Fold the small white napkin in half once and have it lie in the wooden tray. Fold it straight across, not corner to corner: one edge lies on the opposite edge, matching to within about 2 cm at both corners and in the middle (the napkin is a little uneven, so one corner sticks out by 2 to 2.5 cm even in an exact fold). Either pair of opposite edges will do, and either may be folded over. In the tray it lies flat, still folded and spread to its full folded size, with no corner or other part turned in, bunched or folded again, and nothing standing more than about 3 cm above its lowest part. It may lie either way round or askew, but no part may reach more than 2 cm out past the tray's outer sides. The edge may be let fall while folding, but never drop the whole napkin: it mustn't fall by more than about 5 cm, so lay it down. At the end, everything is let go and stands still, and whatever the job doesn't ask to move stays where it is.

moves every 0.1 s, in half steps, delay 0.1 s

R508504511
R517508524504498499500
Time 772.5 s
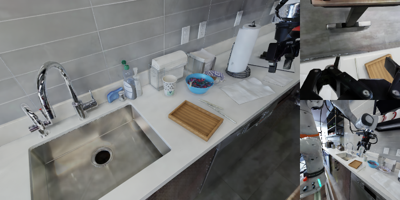C539 R620579380502594467410488459087e636478290

R533514548506498499493
R548518568510496501493
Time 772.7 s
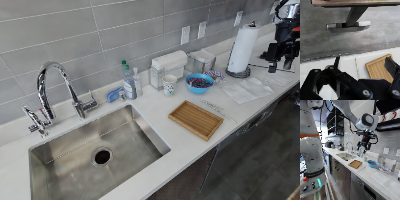C539 R621579381502594467409488459087e636478291

R567524592512494500488
R580530610514494498494
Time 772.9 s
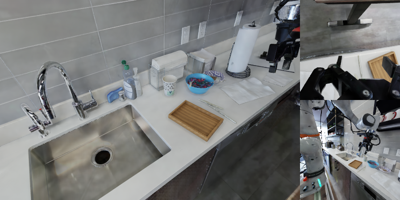C539 R624580385502595469410488459080e636478293

R588534623514492498487
R591536631514492496493
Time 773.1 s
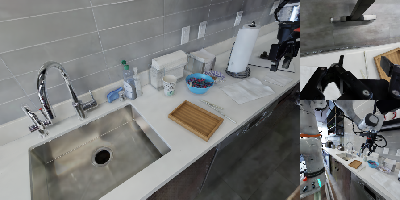C539 R629583392501596473410490458073e635479297

R591538635514490496487
R590538637514490498494
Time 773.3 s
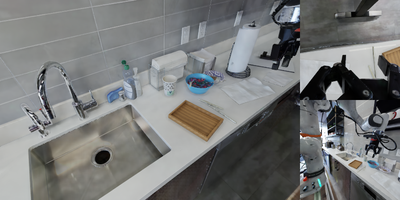C539 R634584398502597476410491457066e634480301

R586538639514492500486
R584538640516492500490
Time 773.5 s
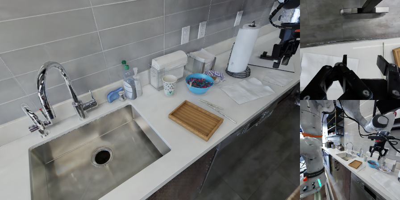C539 R643588409504598481411494454061e633482309

R586538641516492500486
R586540639516492500493
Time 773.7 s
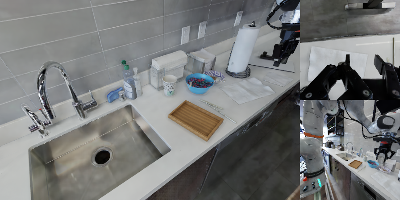C539 R650591418504599485412496453052e632485316

R586542639516492502487
R588546639516492502493
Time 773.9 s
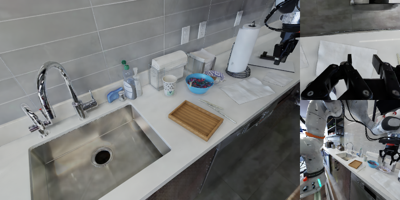C539 R654593425504599488412498452046e632488321

R590550637516492500487
R591554635516490500493
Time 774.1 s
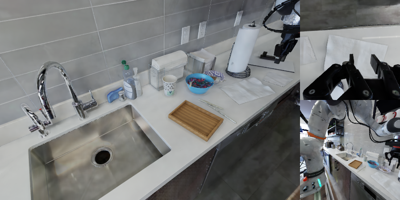C539 R663596436504600493413500451038e633493329

R589560633516490500492
R589566633516490502500
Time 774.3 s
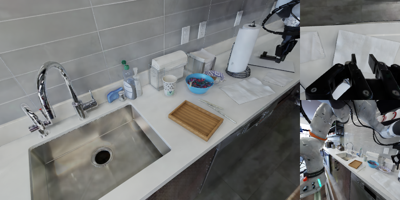C539 R670600444505600497414503450031e634498336

R587570629516490502500
R586572625518492501500
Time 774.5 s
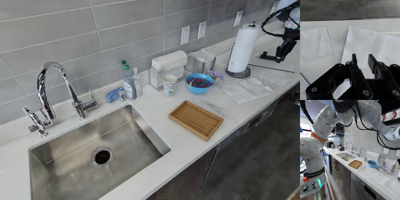C539 R675603450505600500414504449029e636503340

R578568610516492502500
R568564600514492502500
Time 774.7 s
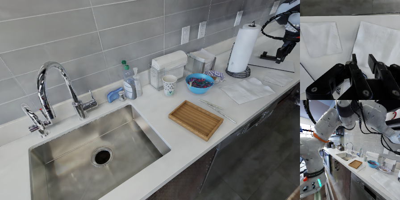C539 R683610459505600504415506448029e640511347

R552550582512492502500
R540540571512494502500
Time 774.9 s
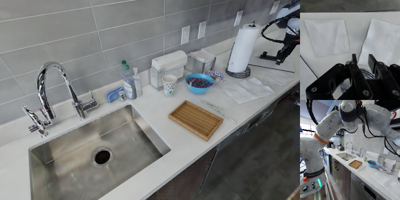C539 R688615464505600507416508447029e643518351

R522524554510494501500
R509512539508496501500
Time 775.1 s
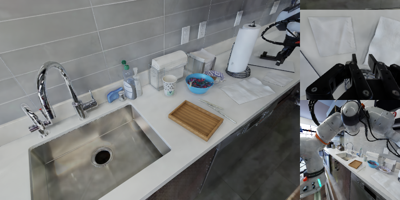C539 R692618467505600509416509446029e646522353

R500502528506496501500
R497498523505496503500
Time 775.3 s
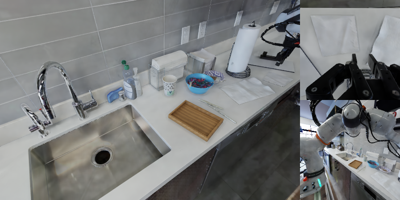C539 R693619469505599510416510446029e646524354

R499498518505496503500
R498500514
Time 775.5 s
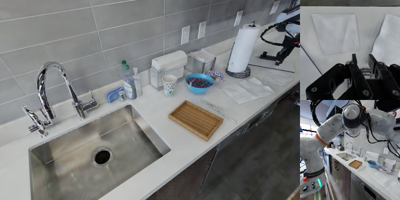C539 R692618470505599510416510446029e646525355

R499502510
R501504506
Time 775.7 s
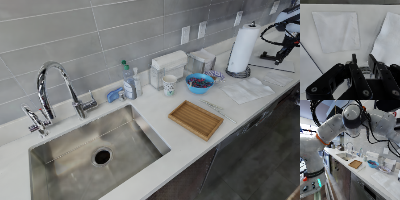C539 R692618471505599511417510446029e647525355

R501502504
hold
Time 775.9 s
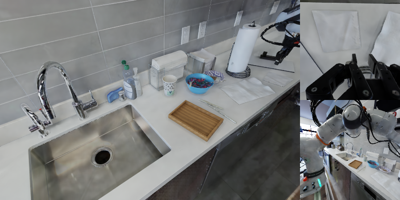C539 R692618472504599512417510445029e647526355

hold
hold
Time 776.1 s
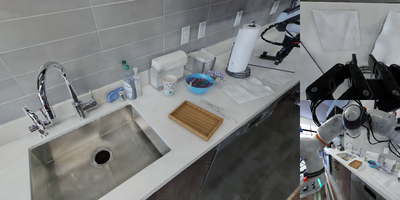C539 R693619472504599512417510445029e648526355

hold
R497500496
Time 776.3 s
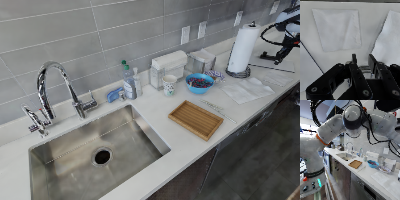C539 R692619472504599512417510445029e648526355

R497500496
R497500496
R499500496
R499500496
R499500496
R499500496
R499500496
R499500496
R499500496
R499500496
R499500496
R503514492496498501500
R508530487494494501500
R517556479490488501500
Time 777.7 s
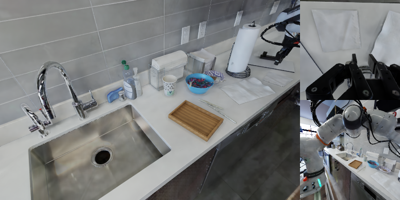C539 R692619472503599511417509444029e648527355

R527576476488484502500
R528572480490486501500
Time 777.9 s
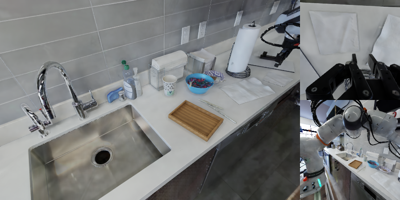C539 R693623469503600509419507442029e648528356

R526576486490484503500
R525574492490484503500
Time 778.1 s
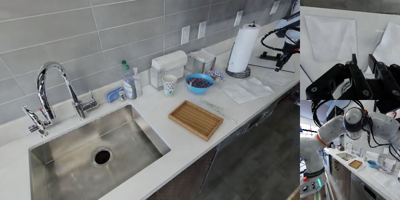C539 R695629467502600505421505439029e650530356

R524570497490484501500
R523564503494488501500
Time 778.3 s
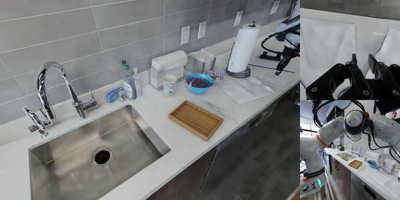C539 R696635465500600502423502436029e651534357

R519556507496490499500
R516546510498494498500
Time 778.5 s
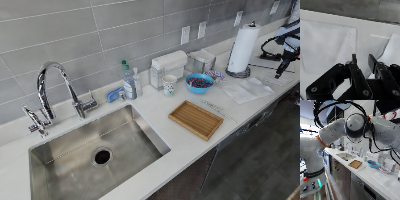C539 R697640464499600501425500434029e653537358

R514536510
R512524511
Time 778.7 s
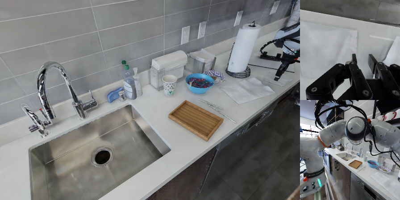C539 R697643464499600500426499433029e653540359

R510518511
R510516511
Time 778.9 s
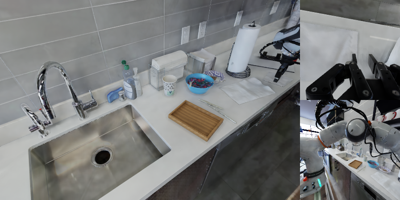C539 R698645463499600499426499433029e654542359

R510518511
R510520511
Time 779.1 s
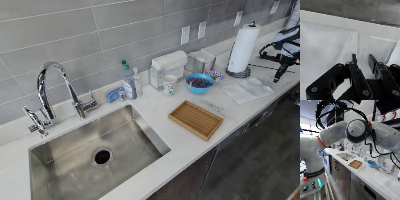C539 R698646463499600499426499433029e654543359

R512522511
R512518512
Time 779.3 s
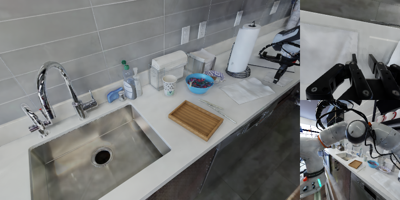C539 R697647463499600499426498433029e654543359

R512512514
R512508514
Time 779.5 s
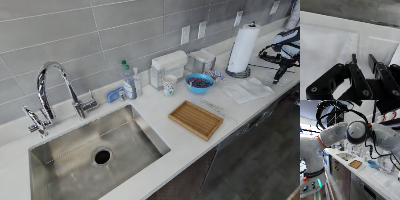C539 R697649463499600498426498433029e654544359

R510504515
R510502515
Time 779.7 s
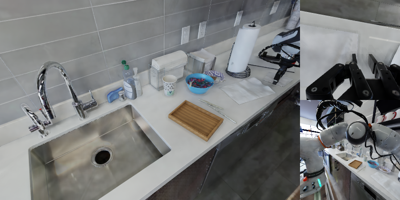C539 R698649463499600498426498433029e654545359

R510502515
R510504513
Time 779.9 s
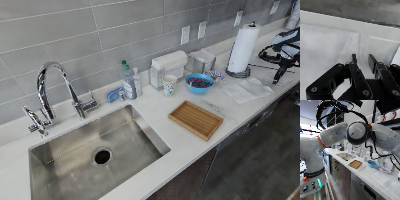C539 R698649463499600499426498433029e654545359

R509504509
R505504505
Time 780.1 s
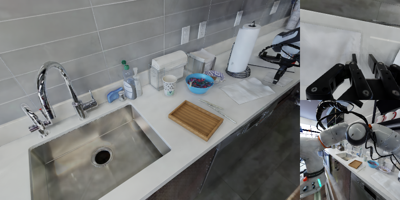C539 R698649464499600499426499432029e655546359

R503502504
hold
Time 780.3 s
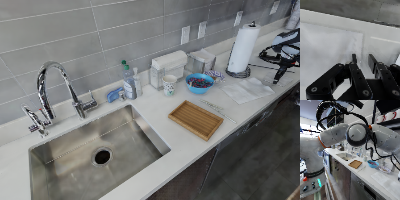C539 R699650464500600499427499432029e655547359

hold
hold
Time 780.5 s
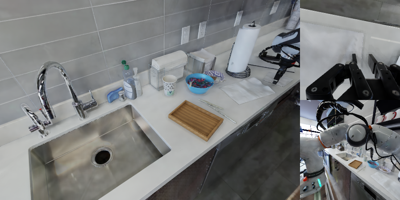C539 R699650465500600500427500432029e655547359

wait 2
R499502504
R499504508
R499510508
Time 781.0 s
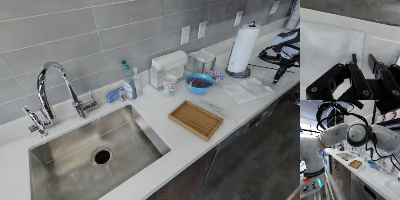C539 R699650465500600500427500432029e655547359

R501516506
R500520502
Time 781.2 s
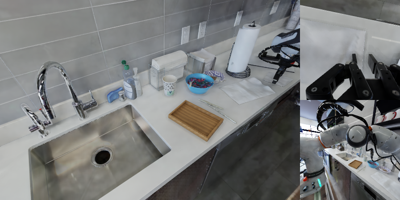C539 R699650466500600501427501432029e655548360

R500520500
R500520498
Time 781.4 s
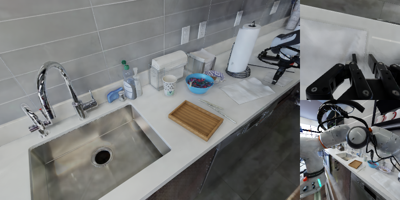C539 R699652466500600501427501431029e655550360

R500520498
R499520496498502500471
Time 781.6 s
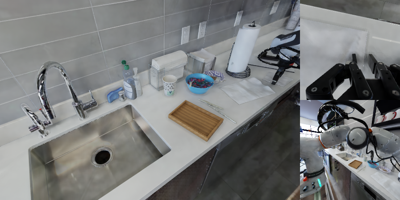C539 R699652467501600501427501431029e656550360

R500500500500500500471
R500500500500500500473
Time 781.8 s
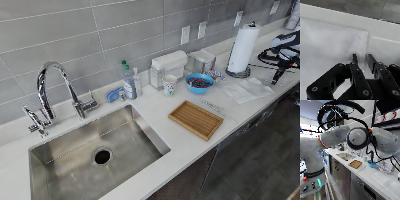C539 R699652467501600501427501431022e656551360

R498502498500500500482
R499502496500500500491
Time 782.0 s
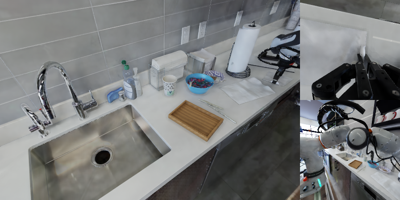C539 R700652467501600501427502431009e656551360

R499502496500500500491
R497502496498500500491
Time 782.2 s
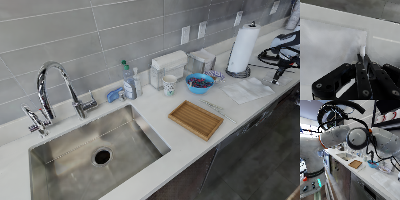C539 R700652467501600502427502431009e656551360

R497504496
R497502496
R499488496502502500491
R500472498506502497491
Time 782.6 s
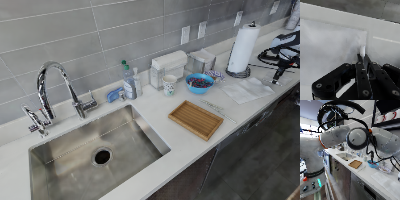C539 R700652467501600502428502431009e656551360

R502442500511502492491
R499414496515504490491
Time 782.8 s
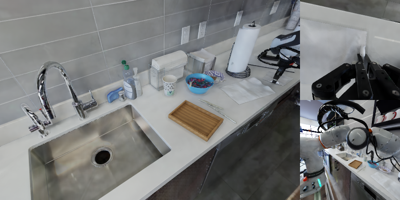C539 R700651469502600504427504431009e655550360

R497378490518504485491
R496356482520504483491
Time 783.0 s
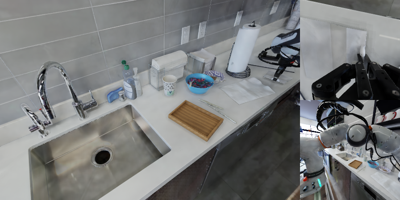C539 R701648470504600508427509432009e655547359

R496352474520506481491
R497358466518508483491
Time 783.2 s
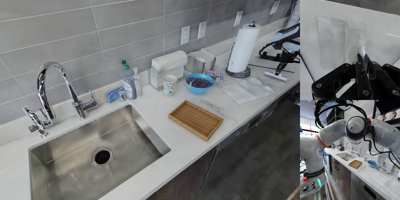C539 R702637474510598516428518433009e652537358

R496376460511508488491
R498390460505506495491
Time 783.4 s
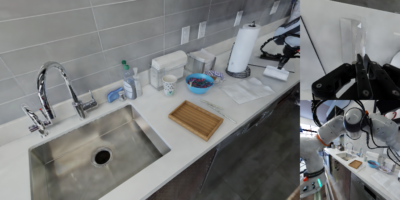C539 R702626474515597521429525434009e649528356

R499400462500506498491
R502402467
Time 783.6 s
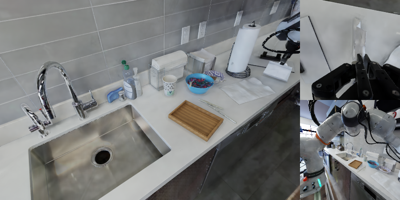C539 R702619473516596523429528435009e647522353

R485410462496506501491
R467414454494506501491
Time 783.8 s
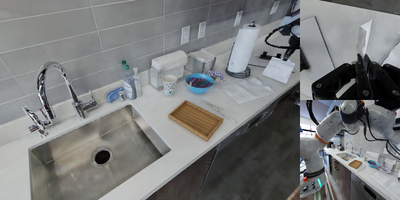C539 R702612473517595524429529436009e646519351

R441436440494504503491
R421456428494504503491
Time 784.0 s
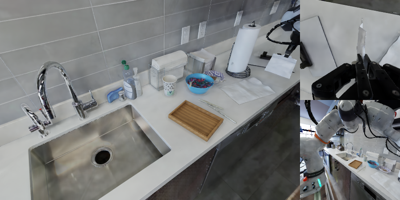C539 R701607473517595525429529436009e645515350

R410476416492504503491
R407486412494504501491
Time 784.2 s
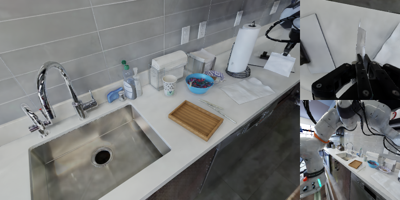C539 R695604470517596523430528435009e642511347

R403490411
R398492407
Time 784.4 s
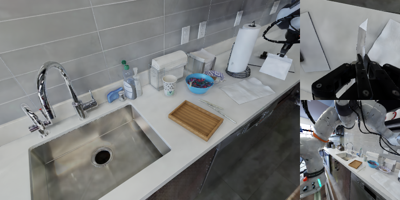C539 R687604466517596522430527434009e639507344

R389492398
R380490393
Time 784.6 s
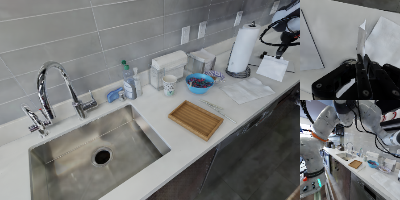C539 R679605462517596521430527434009e635503341

R375488388498504502491
R373488386
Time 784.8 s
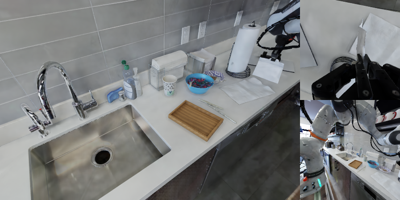C539 R670605457518596521430527434009e632499336

R375488386
R377490388
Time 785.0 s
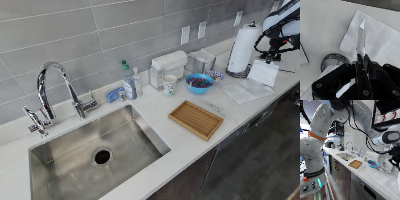C539 R659605451518596520431527433009e629495331

R378490390
R378490392501504504491
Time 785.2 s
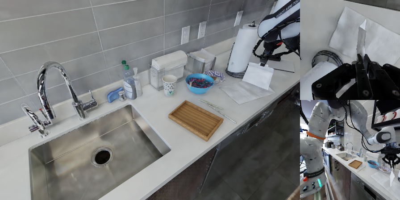C539 R649605445518596520431527433009e627491326

R380490393
R381490397
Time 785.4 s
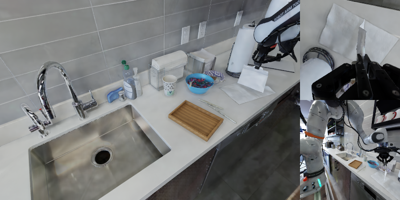C539 R641606440518596519431527432009e626489323

R383492399501504504491
R381492399501504504491
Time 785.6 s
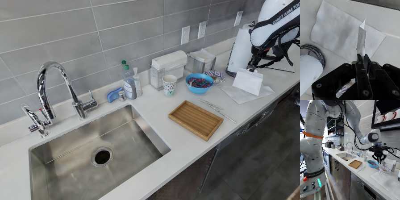C539 R629606433518596519432526432009e625486317

R381492401501504504491
R381492401501506504491
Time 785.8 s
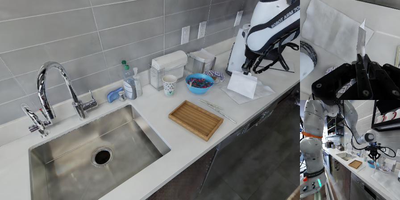C539 R619606427518596519432526431009e624485313

R384492403499506504491
R386492403498506502491
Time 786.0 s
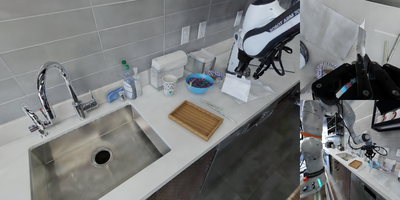C539 R608607421517596520432526431009e623483310

R388492403496506501491
R389492402496506501491
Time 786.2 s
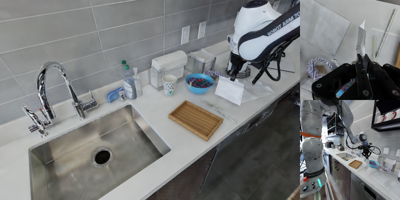C539 R598607415516597520432526431009e622483308

R392492404496506501491
R394492406496506499491
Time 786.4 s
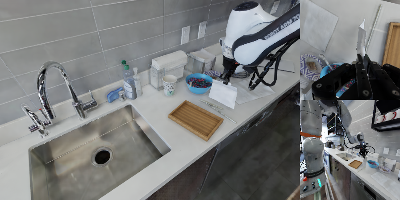C539 R587608409516597520433525431009e621482306

R396492407496506499491
R395490410495506497491
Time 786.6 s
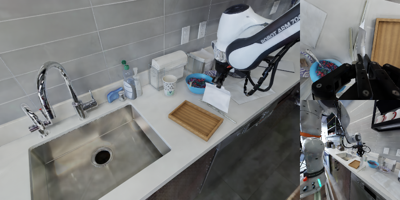C539 R577608403515597520433525430009e620482305

R397490415495506497491
R400490421495508497491
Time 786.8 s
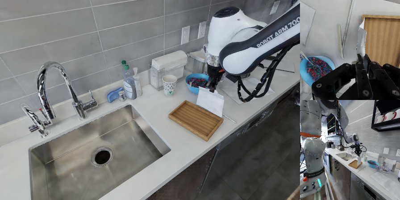C539 R570609398515597519433524430009e618482304

R410488436497508496491
R420492447497508496491
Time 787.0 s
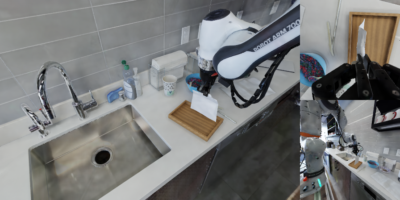C539 R559608390515597519434524429009e616482302

R438496462495508497491
R454498472495508497491
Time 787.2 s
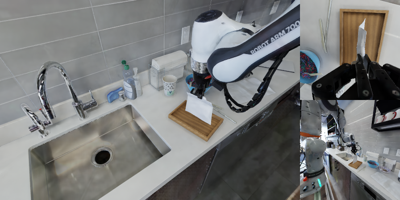C539 R552608385515597519434524429009e615482302

R476500485495510497491
R493498493495510497491
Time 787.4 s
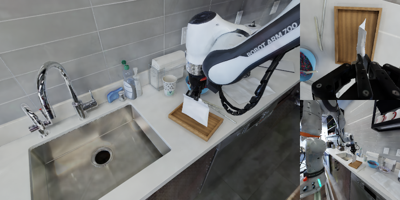C539 R548608383515597520434524429009e613483302

R504498497495510497491
R508496499495510497491
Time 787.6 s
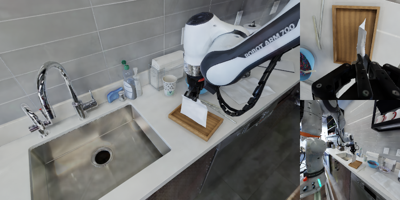C539 R546608383515597520434524429009e613483302

R508496499495508497491
R508496499495508497491
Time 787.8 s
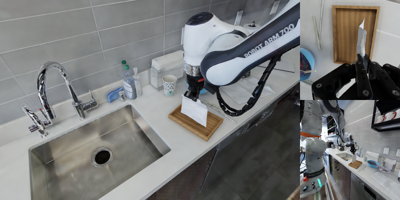C539 R546608383515597519434524429009e613483302

R504496499496508499491
R502498500498506498491
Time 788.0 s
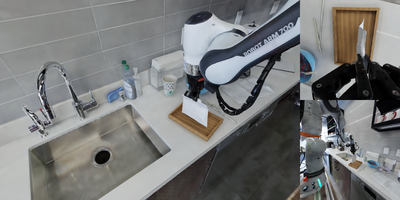C539 R547608383516597518433524430009e613483302

hold
hold
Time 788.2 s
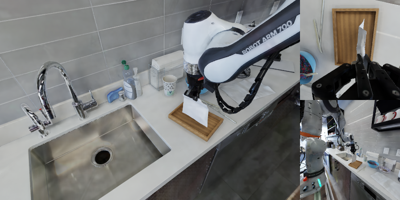C539 R547607383517597517432524431009e612483302

hold
hold
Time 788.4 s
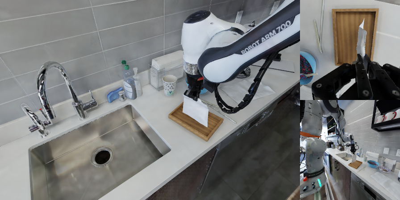C539 R547608383517597517431524431009e612483302

hold
R501520506496500503491
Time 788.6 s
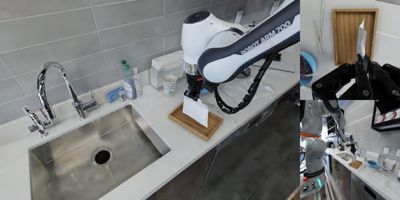C539 R547608383517597517431524431009e612483302

R501540510495498507491
R509564523491498509491
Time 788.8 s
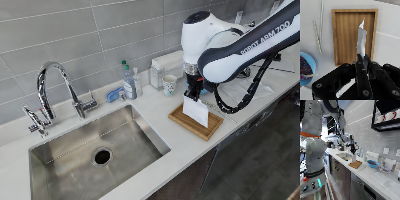C539 R547609382517597516431523432009e612483303

R515580536490496514491
R527588547488494516491
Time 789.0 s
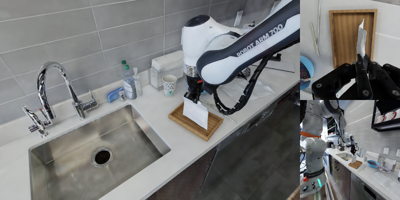C539 R548611382517598514430522432009e611484304

R535590552488494518491
R540586553488492518491
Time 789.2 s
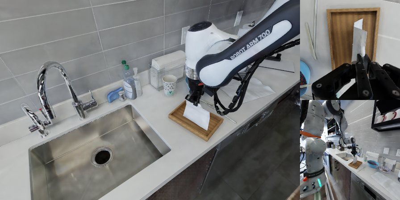C539 R550619386513599509429516432009e608486308

R540584553490492517491
R535582550490492517491
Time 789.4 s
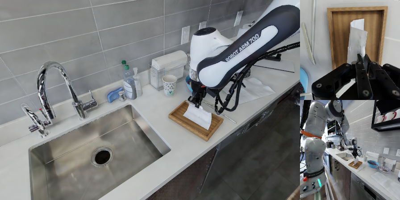C539 R554626389510599505428511431009e607489312

R529582548490494517491
R499564520492494515491
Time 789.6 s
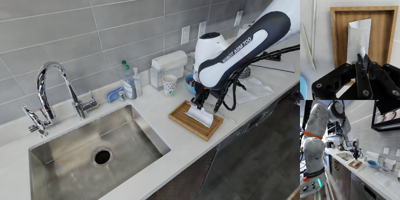C539 R557632392506600502428506431009e606491317

R471546494498494512491
R448530473501492510491
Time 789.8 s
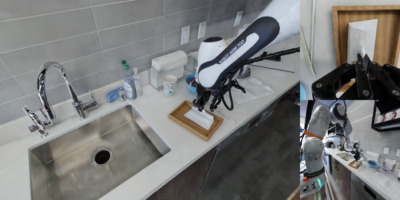C539 R559637393504600499428502431009e605493320

R442520462503492508491
R456512472503496506491
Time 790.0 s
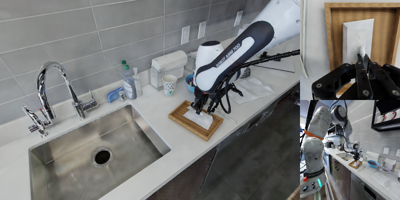C539 R555639391503600498429501430009e603495321

R469518480505498505491
R478524487505500505491
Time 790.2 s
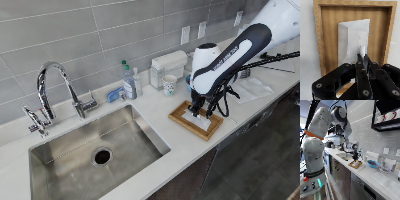C539 R552640388503600498430500429009e602495321

R484528490505500505491
R487526492505500505491
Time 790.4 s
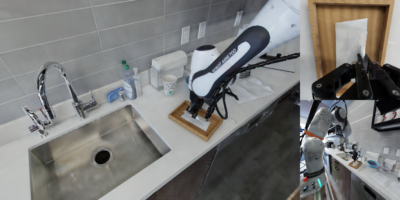C539 R550642387502600498430500429009e601496321

R489524493505500505491
R489520495505502505491
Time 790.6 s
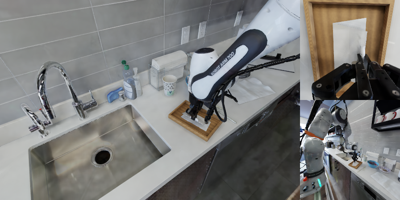C539 R550644386502600498430500428009e600497322

R492520497505502505491
R492518497505500505491
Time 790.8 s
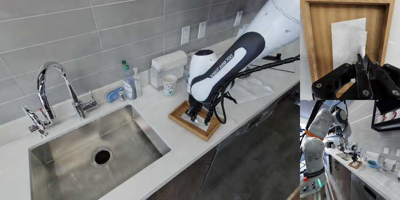C539 R549645386502600498430500428009e600497322

R492520497505500505491
R492514499505500505491
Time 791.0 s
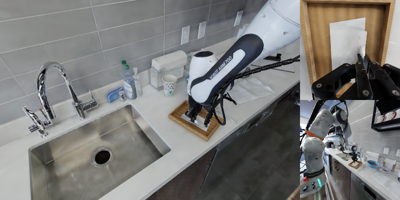C539 R549646385502600498430500429009e599498323

R492508499505500503491
R492504501
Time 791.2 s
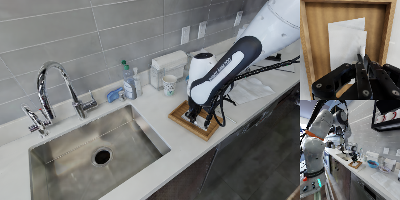C539 R549648385502600498430500429009e598498323

R492500503505500505491
R495500505505500505491
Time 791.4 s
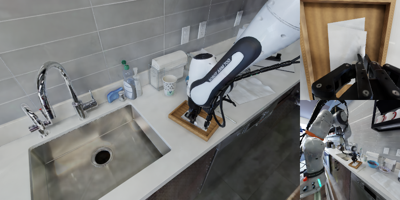C539 R549648385502600498430500429009e598499323

R495500505505500505491
hold
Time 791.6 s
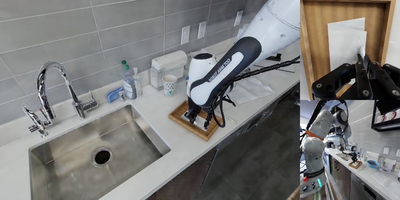C539 R548648385502600499430500429009e598499323

hold
R503500495
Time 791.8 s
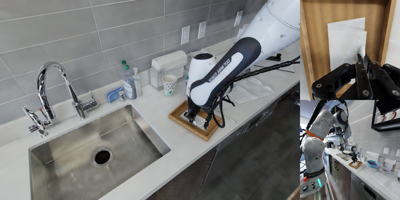C539 R548648386501600500430500428009e598499323

R505500495
R506498497
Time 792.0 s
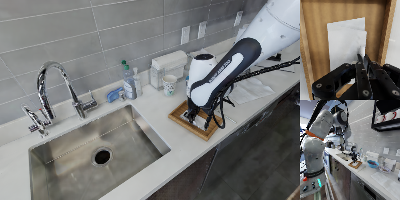C539 R547648386500600500430500428009e598499323

R504496497
R504496499
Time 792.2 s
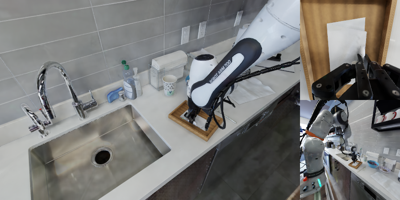C539 R548648385500600500430500429009e598499324

R502496498
R502496498
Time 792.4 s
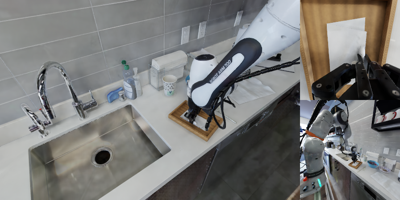C539 R548648385500600500430500429009e599499324

R502496498
R502494500
R502494500
R500496500
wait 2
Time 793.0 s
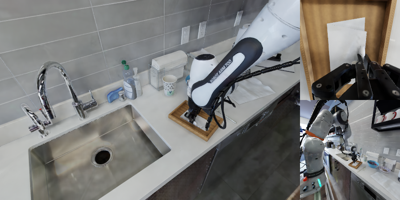C539 R548648385500600500430500429009e599498324

hold
hold
R502500500500500498519
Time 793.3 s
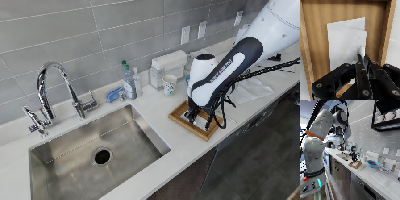C539 R548648385500600500430500429009e599498323

R502500500500500498519
R502500500500500498519
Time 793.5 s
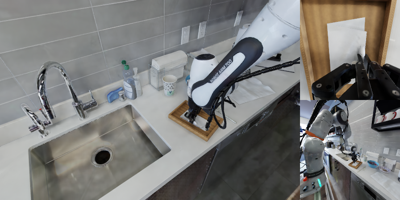C539 R548648385500600500430500429013e599498323

R502500500500500498511
hold
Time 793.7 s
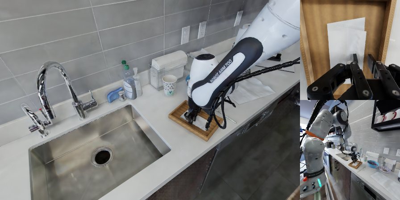C539 R548648385500600500430500429026e599498323

hold
hold
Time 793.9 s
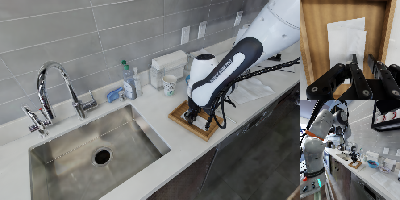C539 R548648385500600500430500429028e599498323

hold
hold
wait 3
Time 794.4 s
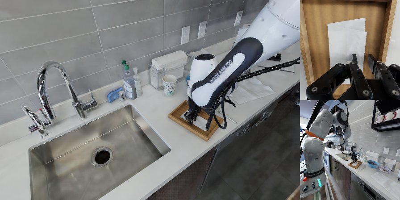C539 R548648385500600500430500428028e599498323

R498480500
R498462502
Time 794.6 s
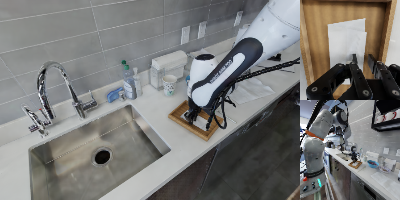C539 R548648385501600500430500429028e599498323

R495432505500500500517
R493412507500500502517
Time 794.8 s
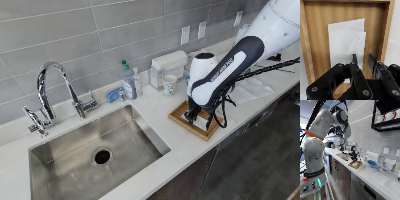C539 R548646385501600500430500429029e599497322

R489390512500500502540
R486376514500500502535
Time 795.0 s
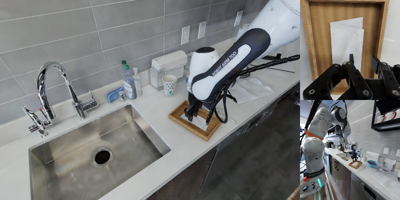C539 R548640386501600500430500429043e602494320

R486388514500500500540
R486406514500500500531
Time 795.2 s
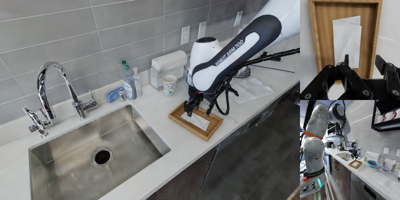C539 R547631386500600500430500429060e605491316

R489446510500500500523
R493478507500500500514
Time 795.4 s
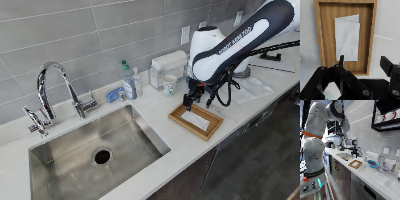C539 R546623387500600500430500429078e607489313

R495498507500500500505
R495506507
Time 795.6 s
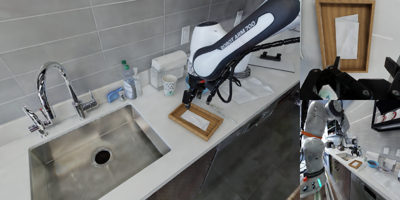C539 R546621387500600500430500429088e608488312

R493506507
R493506507
R493506507
R493506507
R493506507
R495504505
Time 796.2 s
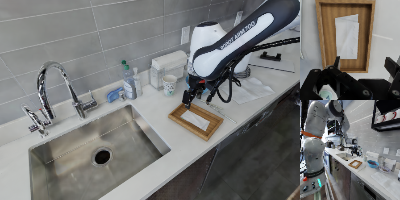C539 R546621387500600500430500429088e608488312

R495504505
R496502503
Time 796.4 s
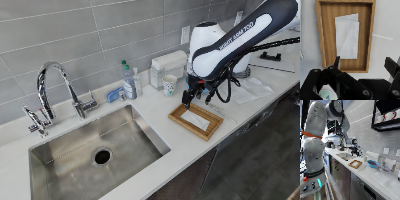C539 R546621388500600500430500429088e608488313

hold
hold
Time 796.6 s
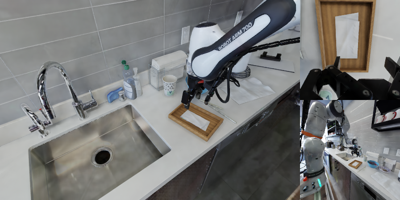C539 R545621388500600500430500429088e607488313

hold
hold
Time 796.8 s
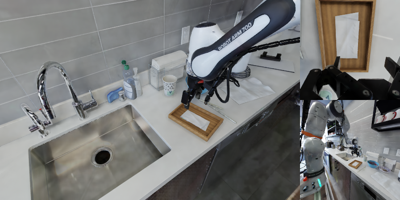C539 R545622388500600500430500429088e607489313

hold
hold
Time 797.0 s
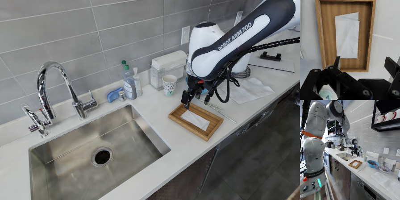C539 R545622388500600500430500429088e607489313

hold
hold
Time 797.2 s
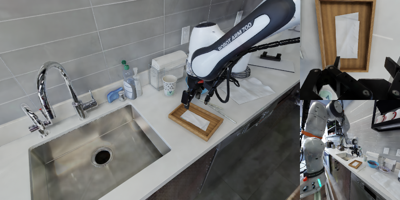C539 R545622388500600500430500429088e607489313

hold
hold
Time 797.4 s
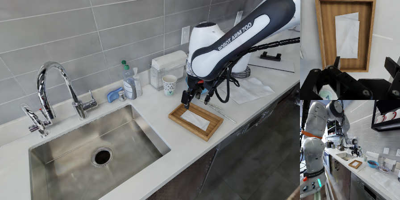C539 R545622388500600500430500429088e607489313

hold
hold
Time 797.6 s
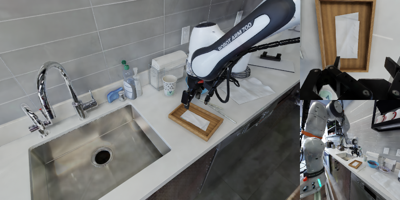C539 R545622388500600500430500429088e607489313

hold
hold
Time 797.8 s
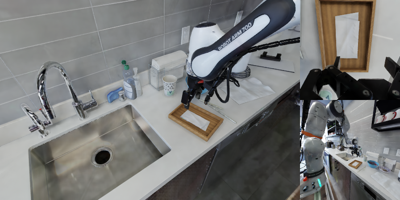C539 R545622388500600500430500429088e607489313

done
